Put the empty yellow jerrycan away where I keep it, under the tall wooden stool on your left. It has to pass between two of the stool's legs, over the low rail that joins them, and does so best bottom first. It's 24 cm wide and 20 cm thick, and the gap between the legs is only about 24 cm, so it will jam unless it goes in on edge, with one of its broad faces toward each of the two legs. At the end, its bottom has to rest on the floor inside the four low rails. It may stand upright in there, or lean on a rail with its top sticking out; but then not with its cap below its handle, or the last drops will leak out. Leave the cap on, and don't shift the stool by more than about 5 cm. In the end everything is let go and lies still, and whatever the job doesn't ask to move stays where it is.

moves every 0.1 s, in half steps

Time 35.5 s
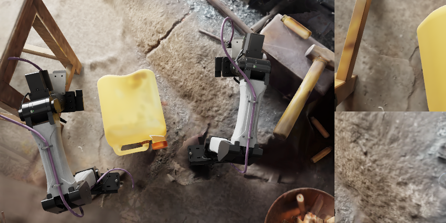C573 R570715360498588547600499506090 L427716325497589545600498509090

L519502491499508502500
L540504481498518504500
L572508461494536508500
L591508443495548511500
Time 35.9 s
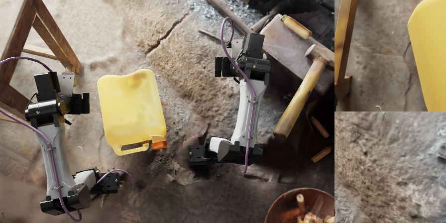C573 R570715360498588547600499506090 L434718323501590544600500498090

L603514422492562516460
L605524408491568518460
L596532399490572522466
L585538399492572523487
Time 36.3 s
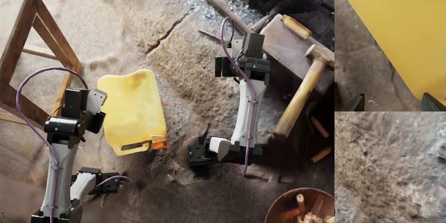C573 R570715360498588547600499506090 L453721310511591540591507459042

L570544403495570524493
L562548406497570525500
L552550414501570525500
L544552421503570526500
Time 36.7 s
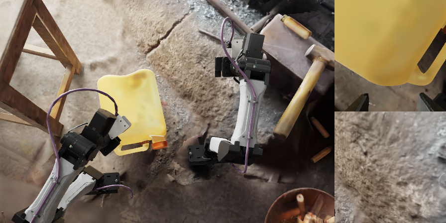C573 R570715360498588547600499506090 L467728295516593533564516425038

L538562429506568525500
L536566437509568522500
L535580454512554517500
L535588468512542512500
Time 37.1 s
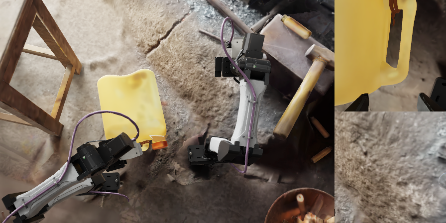C573 R570715360498588547600499506090 L473741283517595528528523407038

L531584490511522505500
L529570509510506498500
L524544520508496493500
L521528521508496493500
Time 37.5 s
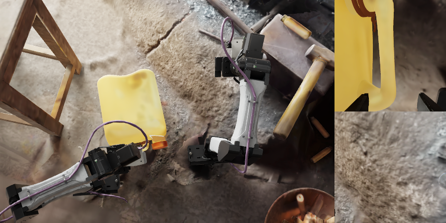C573 R570715360498588547600499506090 L476753281516594528519525405038

L516510517506496492500
L508504511504496495500
L503500508
L499502506
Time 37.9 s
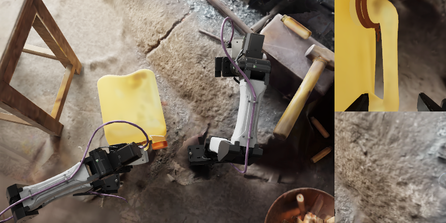C573 R570715360498588547600499506090 L478754283520593531521527406038

L498502504
L496502503
L495502502
L496502500
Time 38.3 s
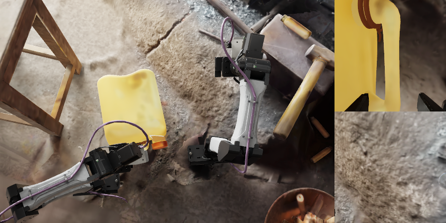C573 R570715360498588547600499506090 L478754283519593531521527406038

hold
hold
hold
L501514503500500500492
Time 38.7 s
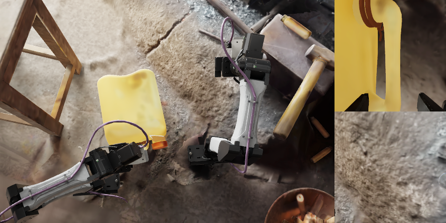C573 R570715360498588547600499506090 L478754283519593531522527406037

L505528509500500500492
L509540513500502500495
L516538517
L521532517502504496500
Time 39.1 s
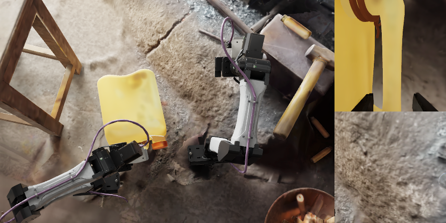C573 R570715360498588547600499506090 L477760284516594531523527407031

L523524513503506495500
L522518510501506494500
L520514509501506494500
L518512509501506494500
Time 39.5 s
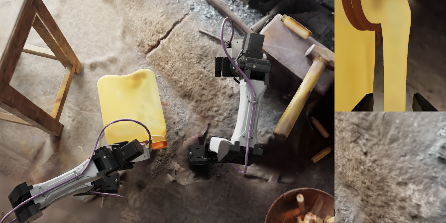C573 R570715360498588547600499506090 L478765287516593532524528407031

L515512505500506496500
L516512503500506496500
L516514503500506496500
L514510502500506496500
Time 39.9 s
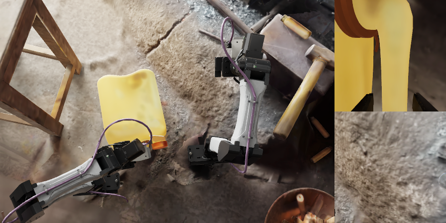C573 R570715360498588547600499506090 L479768287515594532523528407031

L511504501500506496500
L511498501500506496500
L510498498499504497500
L508498497
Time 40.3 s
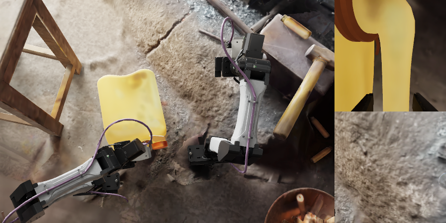C573 R570715360498588547600499506090 L480768288516593532523528407031

L508498497497504496500
L508498497497504496500
L505498498
L504498500
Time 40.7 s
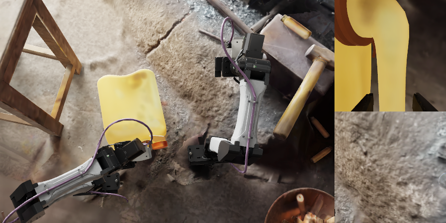C573 R570715360498588547600499506090 L480768287517594531522527406031

hold
hold
hold
hold
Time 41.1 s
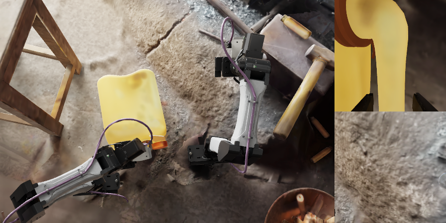C573 R570715360498588547600499506090 L480768287518594531522527406031

L500498500502500501469
L500498500502500501469
L502500496500502500483
L499500497500500500483
L499500497500500500484
L505482504495502497490
L509466509492502494490
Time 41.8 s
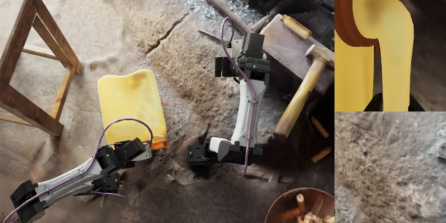C573 R570715360498588547600499506090 L480767288517594531522527406017

L525432518484496488490
L538404527479490483490
L556394531473478483490
L570394529471470482490
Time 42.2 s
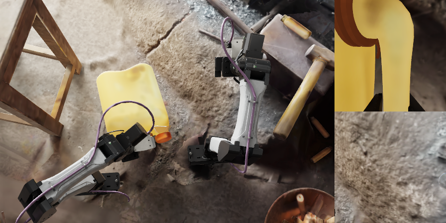C573 R570715360498588547600499506090 L485755292519596519532512406017

L579406529474464481490
L581416529474460481490
L581426529476458480490
L580432531478458481490
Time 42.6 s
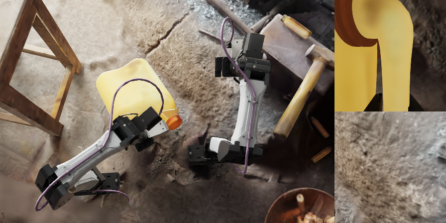C573 R570715360498588547600499506090 L498745299521597510551498414016

L560446522485468484490
L560450524486468482490
L562448527486466482490
L553454523488472483490
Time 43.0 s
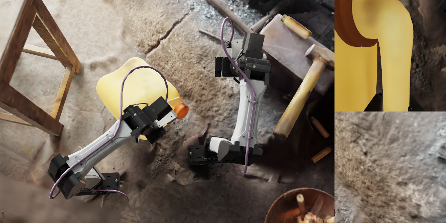C573 R570715360498588547600499506090 L506739304524597507565489424016

L554452530488468483490
L558448536487464481490
L549454527488472483490
L548454534489468481490
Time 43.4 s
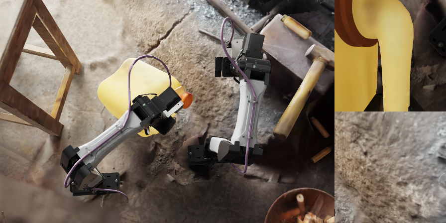C573 R570715360498588547600499506090 L513735309527596506575482437016

L549450541488466479490
L555442557488458474490
L554440563487456472490
L549440565489456471490
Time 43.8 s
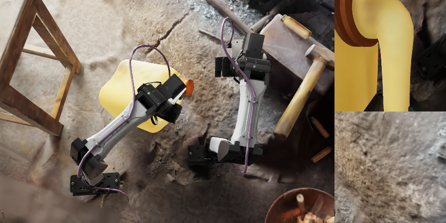C573 R570715360498588547600499506090 L520730318533594506585473456016

L545440568489456471490
L540440570492456470490
L535440572493456468490
L528440573496456467490
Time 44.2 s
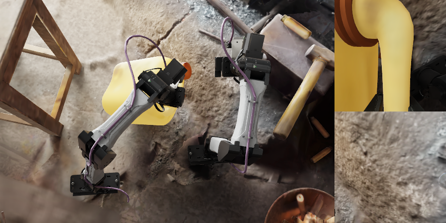C573 R570715360498588547600499506090 L523725330540591510590462479016

L522440575498454466490
L517440577501454465490
L514440578503454466490
L508438581505452465490
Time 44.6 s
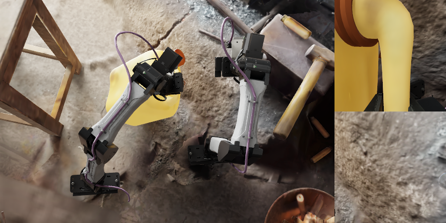C573 R570715360498588547600499506090 L523720340546587518588452502016

L504438581508452464490
L498438579511452463490
L494436579513450464490
L487434575517450464490
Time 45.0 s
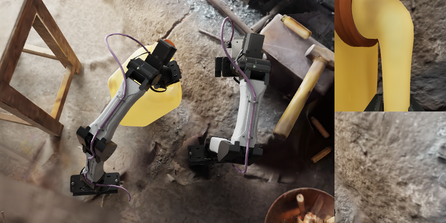C573 R570715360498588547600499506090 L521716349550582529579443523016

L479434572519448465490
L473432567521448466490
L469430565522446466490
L465430561526446468490
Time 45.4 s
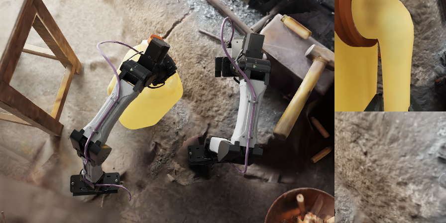C573 R570715360498588547600499506090 L517714355549576543565435540016

L463430555528444469490
L459428549531444468490
L456428546532442469490
L455426539534442470490
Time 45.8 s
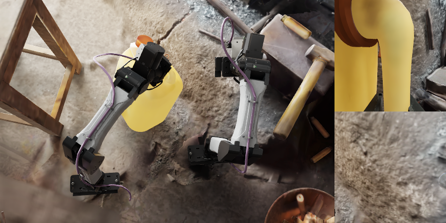C573 R570715360498588547600499506090 L511711357544569558548428550016

L453426533536440471490
L454426523540440472490
L451426515543440474490
L452426499548440474490
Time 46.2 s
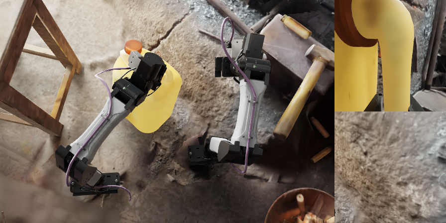C573 R570715360498588547600499506090 L507710356533560572530420553016

L450426490552438474490
L454438472551446476490
L457448460552452478490
L459456456549460481490
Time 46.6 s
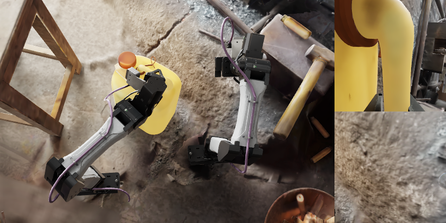C573 R570715360498588547600499506090 L505711347523546585518412543016

L464466459541468484490
L467470467533476487490
L468474474527482489490
L473478478524484491490
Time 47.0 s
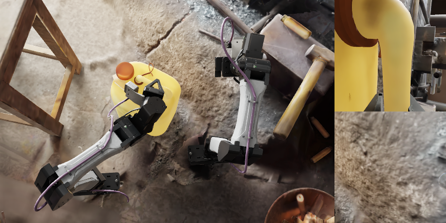C573 R570715360498588547600499506090 L503713339520536591514407534016

L475476488519486491490
L479480492516488494490
L479484492513490495490
L479486492512490497490
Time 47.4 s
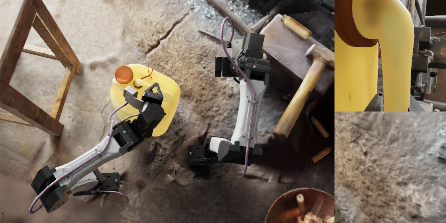C573 R570715360498588547600499506090 L503713337520533592513406531016

L482490491512492499490
L484492492510492498490
L482496491509492500490
L479498492507492499490
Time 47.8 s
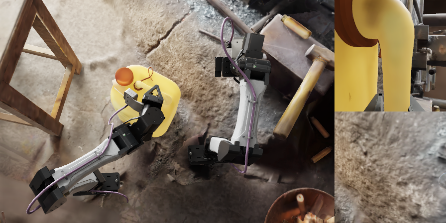C573 R570715360498588547600499506090 L503714334521531593513405529016

L480498495507490499490
L480498500504490500490
L481498502504490500490
L481498502504490500490
L481498502504490500490
L481498502504490500490
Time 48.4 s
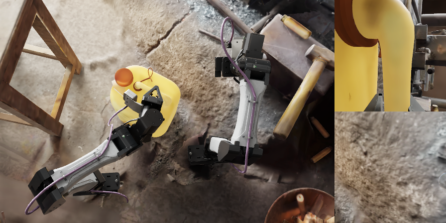C573 R570715360498588547600499506090 L503714334521530593513405528016

L481498502504490500490
L483500503504492500490
L485500504502492501490
L487500505501494503490
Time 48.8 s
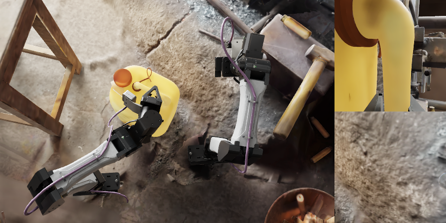C573 R570715360498588547600499506090 L502713334520528594511404526016

L491502505
L494502504
L495502502
L495504502
L495502502
L495504502
L495504502
L496502503
L497504501
L497504501
hold
L511494496500504496516
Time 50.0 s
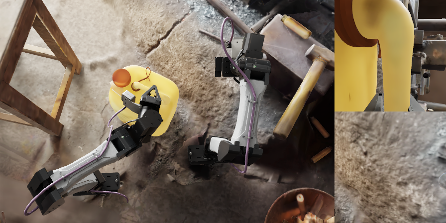C573 R570715360498588547600499506090 L501713334519528594510404526017

L525486494501510489516
L525486494501510489514
L537482491501514483500
L538478471501516483500
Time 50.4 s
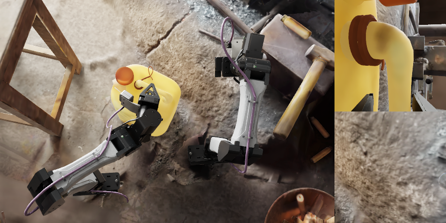C573 R570715360498588547600499506090 L499714335514528595512404527031

L535472454500516482500
R479494501502492501500 L516462428500518487500
R459488503505482503500 L500452407500518491500
R420474500511466505500 L455458421499520517500
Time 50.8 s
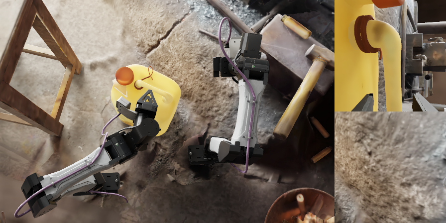C573 R567715360495588547599499511090 L496709326515527595516404525031

R392462495516454508500 L419474446495520544500
R362448484524440511460 L399494475490524568500
R349434473529432514460 L401508484484530581500
R346430456530428516478 L415520478478540585500
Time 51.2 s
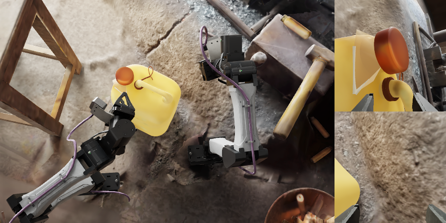C573 R546710357477584548591502541050 L472706323502534594547416529031

R347430444531426519500 L428528470473550585500
R354438429527426522500 L435530454470558583500
R360444416526424524500 L442528444469562580500
R380452412523430522500 L457526427468570578500
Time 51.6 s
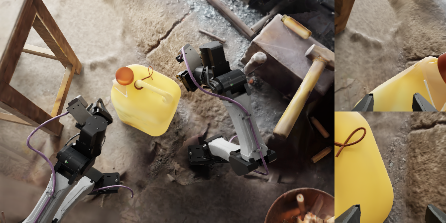C573 R523703345451576543568502573050 L451710317491547588581452534031

R396462411519436520500 L468528418467574575500
R419470424516448518500 L489526415470576563500
R436476434512456517500 L507526419473576553500
R456480453511468514500 L530518437480570537500
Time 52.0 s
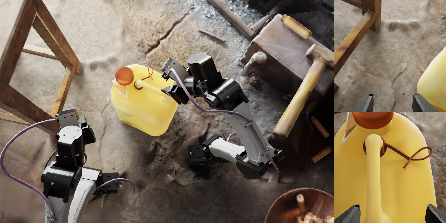C573 R511700333436570532546501589050 L438714304486560579597492523031

R470480466509476513500 L543506452489564524500
R481484480506484510500 L555496477497554507500
R486484487506490507500 L554488494504542495500
R489488490504492506500 L550480506509532486500
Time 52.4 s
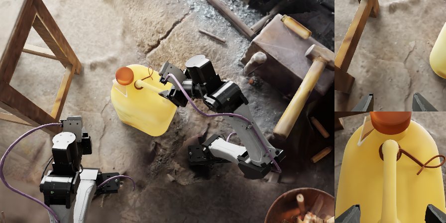C573 R509699330433568530541501591050 L439717298490565575599507508031

R490488493504492506500 L548476511512524484500
R494488495504494506500 L547474513513522482500
R494488495504494506500 L545472512514520480500
R495490496505496504500 L536472513513514482500
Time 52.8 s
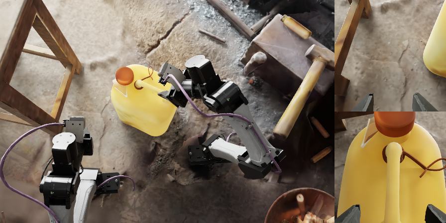C573 R508699330431567529539501592050 L441717298495565576600505502031

R497492496503498504500 L530476512512510484500
R499494497 L524484509510508489500
L515492505506506492500
L507498503
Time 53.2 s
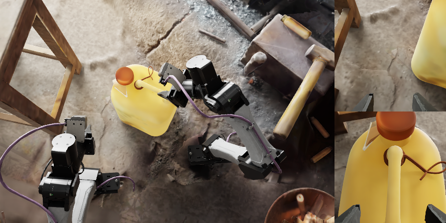C573 R508698329430566529539500592050 L444714300502561579600499498031

hold
L500504500
L498506499
L498506499
L498506499
L498506499
L498506499
L498506499
L498506499
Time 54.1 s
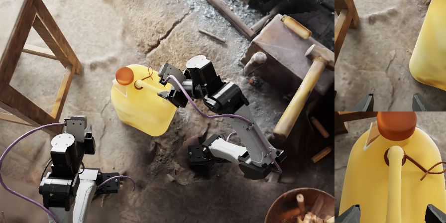C573 R508698329430566529539500592050 L445714300503561579600498497031

L498504499
hold
hold
hold
R490522506498502495500
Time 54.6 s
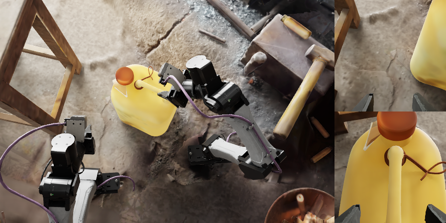C573 R508698329430566529538500592050 L444714300502561579600499498031

R479544512496502489500
R468564520493506486500
R467572529492510483500
R470564530494512484500
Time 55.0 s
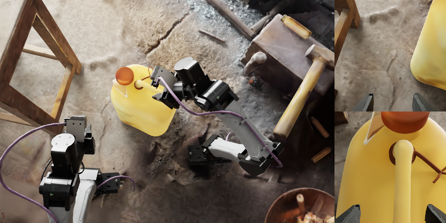C573 R503706330435571525537501593050 L444714300502561579600499498031

R478546527499512488500
R484536525501510494500
R484532524502510496500
R485530522501508498500
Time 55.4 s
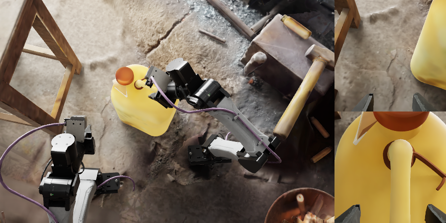C573 R500711332437573527539500592050 L444714300502561579600499498031

R484528519499506497500
R488524516499506497500
R489524515
R489526515
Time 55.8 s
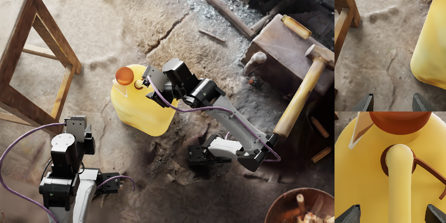C573 R498713333438573527540500592050 L444714300502561579600499498031

R489526515
R491522514
R495518511
R498514508
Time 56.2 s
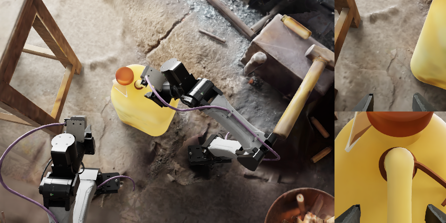C573 R497714334438573527540500592050 L444714300502561579600499498031

R500514509
R501516507
R501514507
R502508505
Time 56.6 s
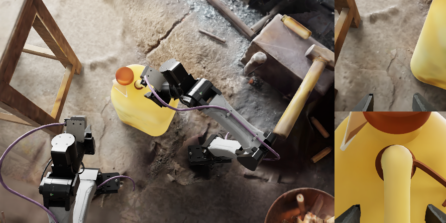C573 R497716334439574528541500591050 L444714300502561579600499498031

R501502503
hold
hold
hold
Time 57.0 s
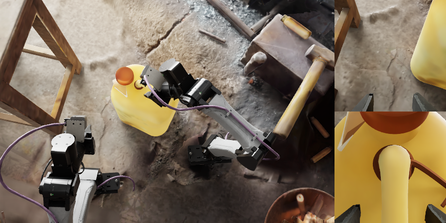C573 R497716335439574528542500591050 L444714300502561579600499498031

R500500500500500500460
R500500500500500500460
R500500500500500500469
R500500500500500500480
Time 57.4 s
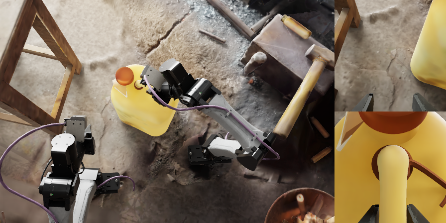C573 R497716335439574528542500591020 L444714300502561579600499498031

R500500500500500500480
R500500500500500500480
R495460502506500511490
R487420505511500523490
R481380507516500536490
R476342509522498548490
R473346510524498547490
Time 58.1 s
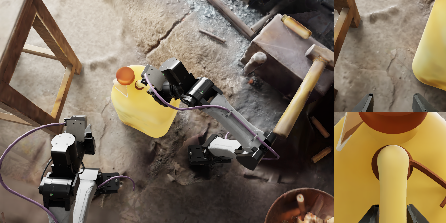C573 R498713334439574528544502590020 L444714300502561579600499498031

R468356511526496548490
R469374510526494543490
R470388508523494540490
R472388509524494538490
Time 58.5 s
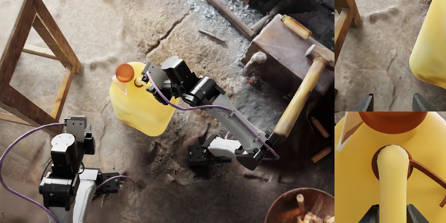C573 R497710334437572529544503590020 L444714300502561579600499498031

R472388509524494538490
R473394510525494536490
R475410510522496533490
R474420508524492538490
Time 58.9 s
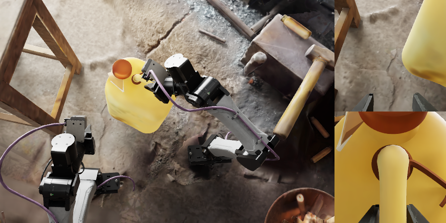C573 R496702334430565530542503591020 L444714300502561579600499498031

R472428507526490543490
R468434507527486550490
R462444506529482556490
R459450507528480557490
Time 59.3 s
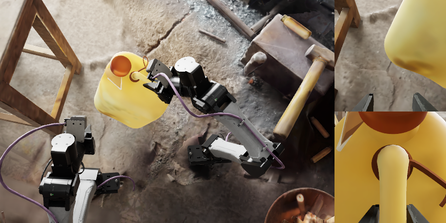C573 R495697333418549530537504593020 L444714300502561579600499498031

R457446506529478560490
R459436503533478566490
R461426499535480572490
R466422497538482575490
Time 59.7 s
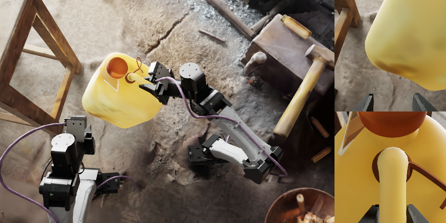C573 R491700333408530525529508596020 L444714300502561579600499498031

R472418493538482578490
R477416493539486580490
R486414491540490583490
R495414491540494579490
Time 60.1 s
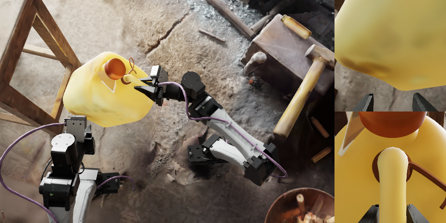C573 R487701333402505520520509597020 L444714300502561579600499498031

R501416494538500575490
R505420498535502563490
R509426500528506549490
R512428499524508538490
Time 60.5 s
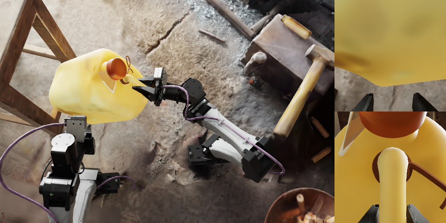C573 R486699332402487515515507599020 L444714300502561579600499498031

R513434500523510531490
R514446504519512526490
R512456508516514523490
R511462510515514520490
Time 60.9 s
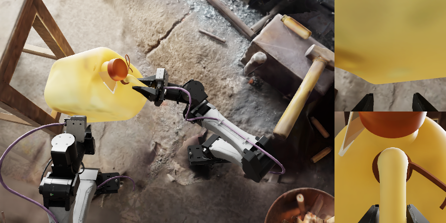C573 R486695331403481513513504599020 L444714300502561579600499498031

R512464512513514519490
R511466514512514517490
R511466514511512514490
R509470509510510511490
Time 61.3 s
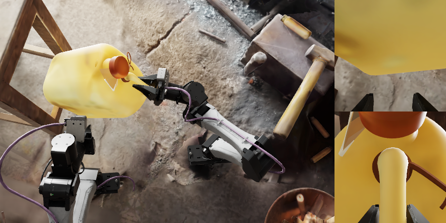C573 R486694332404478518517503598020 L444714300502561579600499498031

R508474502508506511490
R506476496509502509490
R505476494509500509490
R504476491510498507490
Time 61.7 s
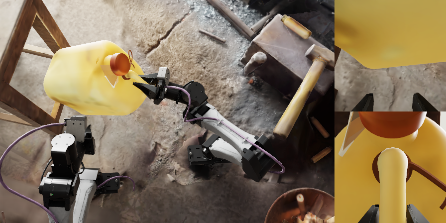C573 R487694334405478521520503598020 L444714300502561579600499498031

R505476489510496507490
R505476489510498507490
R505476489510498507490
R504476491510498507490
R504476491510498507490
R504478491509498509490
R504478491509498509490
R504476491509498509490
R504478491509498509490
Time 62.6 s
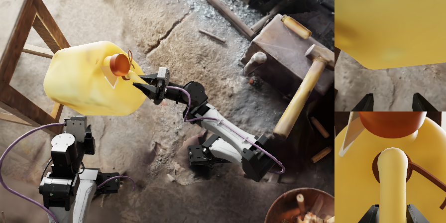C573 R486694333405478520520503598020 L444714300502561579600499498031

R505478494509498509490
R505476494509500509490
R505478494507500508490
R506478496507500508490
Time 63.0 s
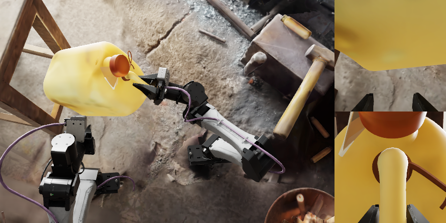C573 R486694333404478519519502598020 L444714300502561579600499498031

R506478496507500508490
R503468499510502516490
R497458501514504522490
R485454504516504527490
R474452508514506531490
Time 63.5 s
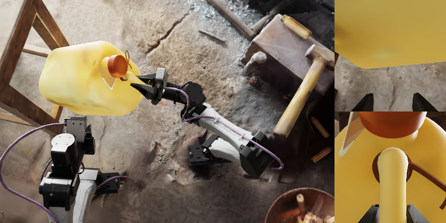C573 R484693333405473517517500598020 L444714300502561579600499498031

R455452516512508530490
R441448523511508529490
R451440524511510527490
R452434522511512527490
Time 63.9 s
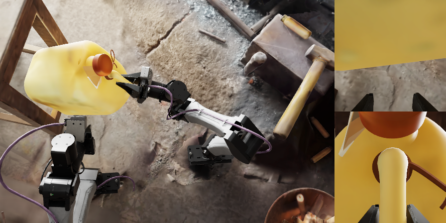C573 R472696335405472516516503599020 L444714300502561579600499498031

R450430521513512528490
R456430519514510527490
R449440518513508524490
R446448516512508521490
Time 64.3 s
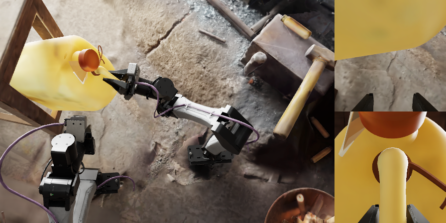C573 R461695337407469517517502599020 L444714300502561579600499498031

R453452515512508521490
R448458516510508520490
R447464515510506520490
R454458514512506521490
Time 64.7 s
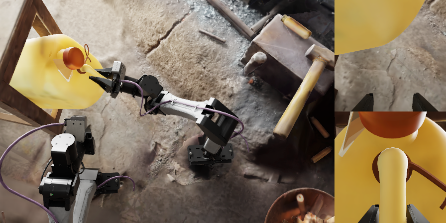C573 R451697339406469517517503598020 L444714300502561579600499498031

R451462515513506519490
R450464512511506519490
R455460510513506519490
R451466510511506519490
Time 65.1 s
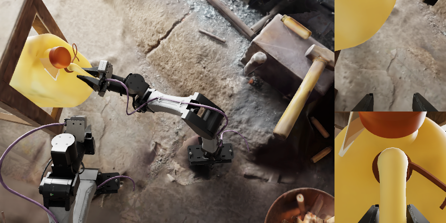C573 R438702342406471518518502598020 L444714300502561579600499498031

R448474511510504516490
R455474512508504515490
R450482512508504511490
R446488512507504508490
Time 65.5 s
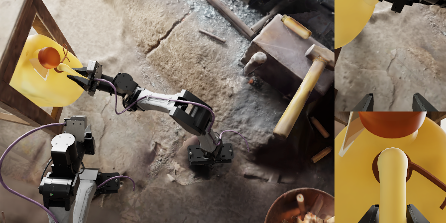C573 R429706344406471518518502598020 L444714300502561579600499498031

R451484510507504508490
R448494511506504505490
R446504512505502503490
R453498511506502505490
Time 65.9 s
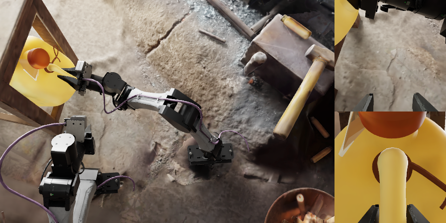C573 R419712346405475518519502598020 L444714300502561579600499498031

R454504509505502503490
R456508508505502503490
R470490503506502505490
R474490503506500505490
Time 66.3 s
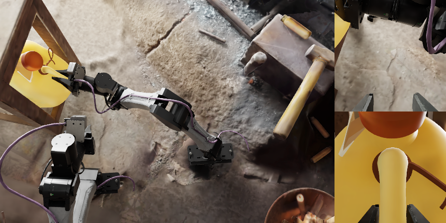C573 R412720348404480519519502598020 L444714300502561579600499498031

R479486501505500504490
R479488503505500504490
R479494501504500502490
R482496500502500501490
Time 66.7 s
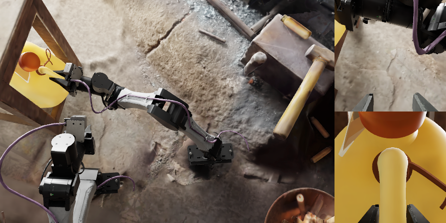C573 R409722348404482520520502598020 L444714300502561579600499498031

R484500501
R488498501
R493502501500498500490
R495504502499498497490
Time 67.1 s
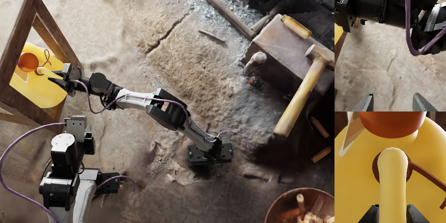C573 R407723348404483520520501598020 L444714300502561579600499498031

R495510502
R495516502498498495490
R493520501497498492490
R493520501497498492490
R494520504497498492490
R495520502496498494490
R495520502498498495490
R495520502498498495490
R495520502498498495490
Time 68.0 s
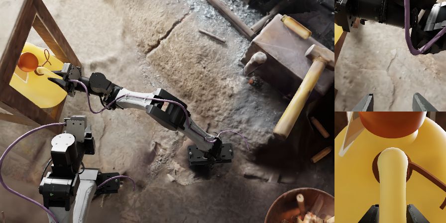C573 R407723348403483520520502598020 L444714300502561579600499498031

R495520502498498495490
R495520502498498495490
R497518501
R498518499
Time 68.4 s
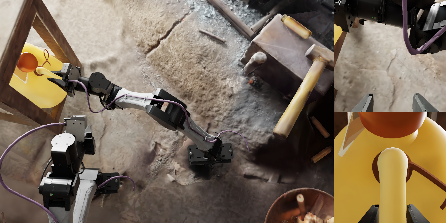C573 R407723348403483519519501598020 L444714300502561579600499498031

R498516499
R498516499
R498516499
R497540501493500488490
R495566502490500480490
R495588502486500473540
R494612504483500466540
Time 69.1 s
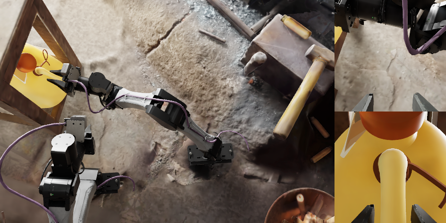C573 R407723348403482519519500598043 L444714300502561579600499498031

R493614506483500466540
R491622505482500463514
R504616502483500461508
R514608498483500461500
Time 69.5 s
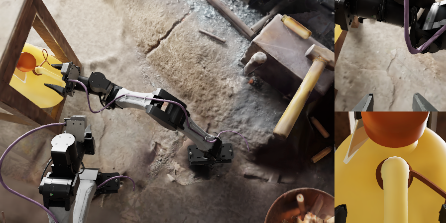C573 R407722348404482519519500598071 L444714300502561579600499498031

R546586491482500458500
R577556483485500457500
R598514480487500461500
R605490483490500464500
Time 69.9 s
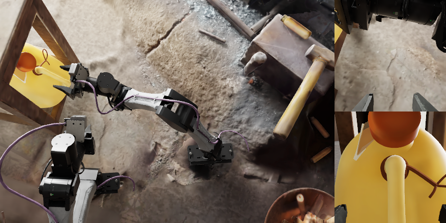C573 R418716346403485520520501598071 L444714300502561579600499498031

R604502481491498463500
R599536478488498455500
R580570480484498450500
R566588482483496448500
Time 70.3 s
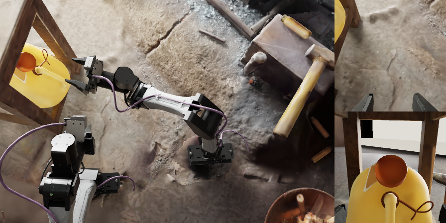C573 R434698343404482520521497598071 L444714300502561579600499498031

R538608489482496449500
R518628495481498451500
R504638497480498453500
R499640497477498454500
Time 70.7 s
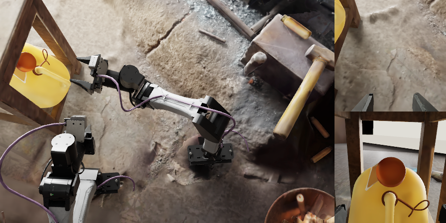C573 R437696342403485519520496598071 L444714300502561579600499498031

R500634496478498457500
R502630496480498458500
R501618498481498460500
R501588498484498468500
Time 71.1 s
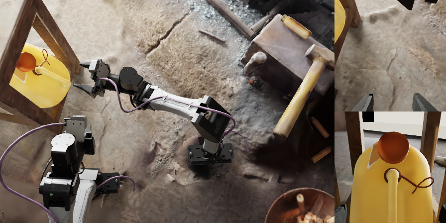C573 R437706342402495519519498598071 L444714300502561579600499498031

R500560500489500477500
R500546500491500482500
R502536501493500486500
R502526501494500490500
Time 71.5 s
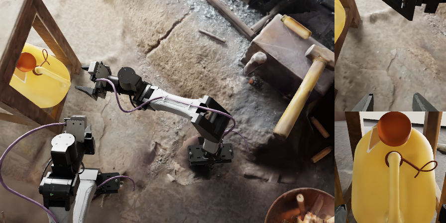C573 R437711342402503519519500598071 L444714300502561579600499498031

R502514501496500494500
R500506500
hold
R500494500
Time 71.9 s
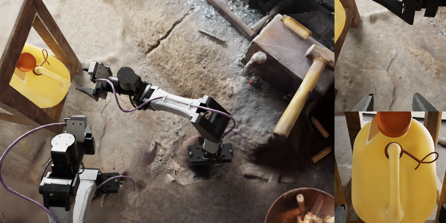C573 R437713342402506519519501598071 L444714300502561579600499498031

R500492500
R500492500
R500492500
R500492500
R500494500
R500494500
R500494500
R500494500
R500494500
R500494500
R500494500
R500494500
R500494500
R500496500
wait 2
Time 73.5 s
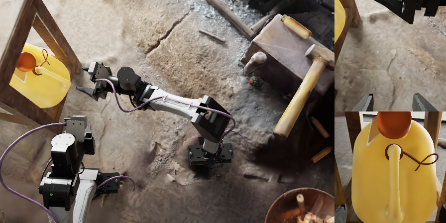C573 R437713342402505519519501598071 L444714300502561579600499498031

hold
hold
hold
hold
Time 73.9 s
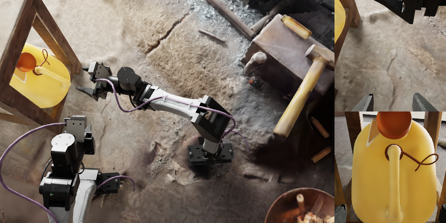C573 R437713342402505519519501598071 L444714300502561579600499498031

done
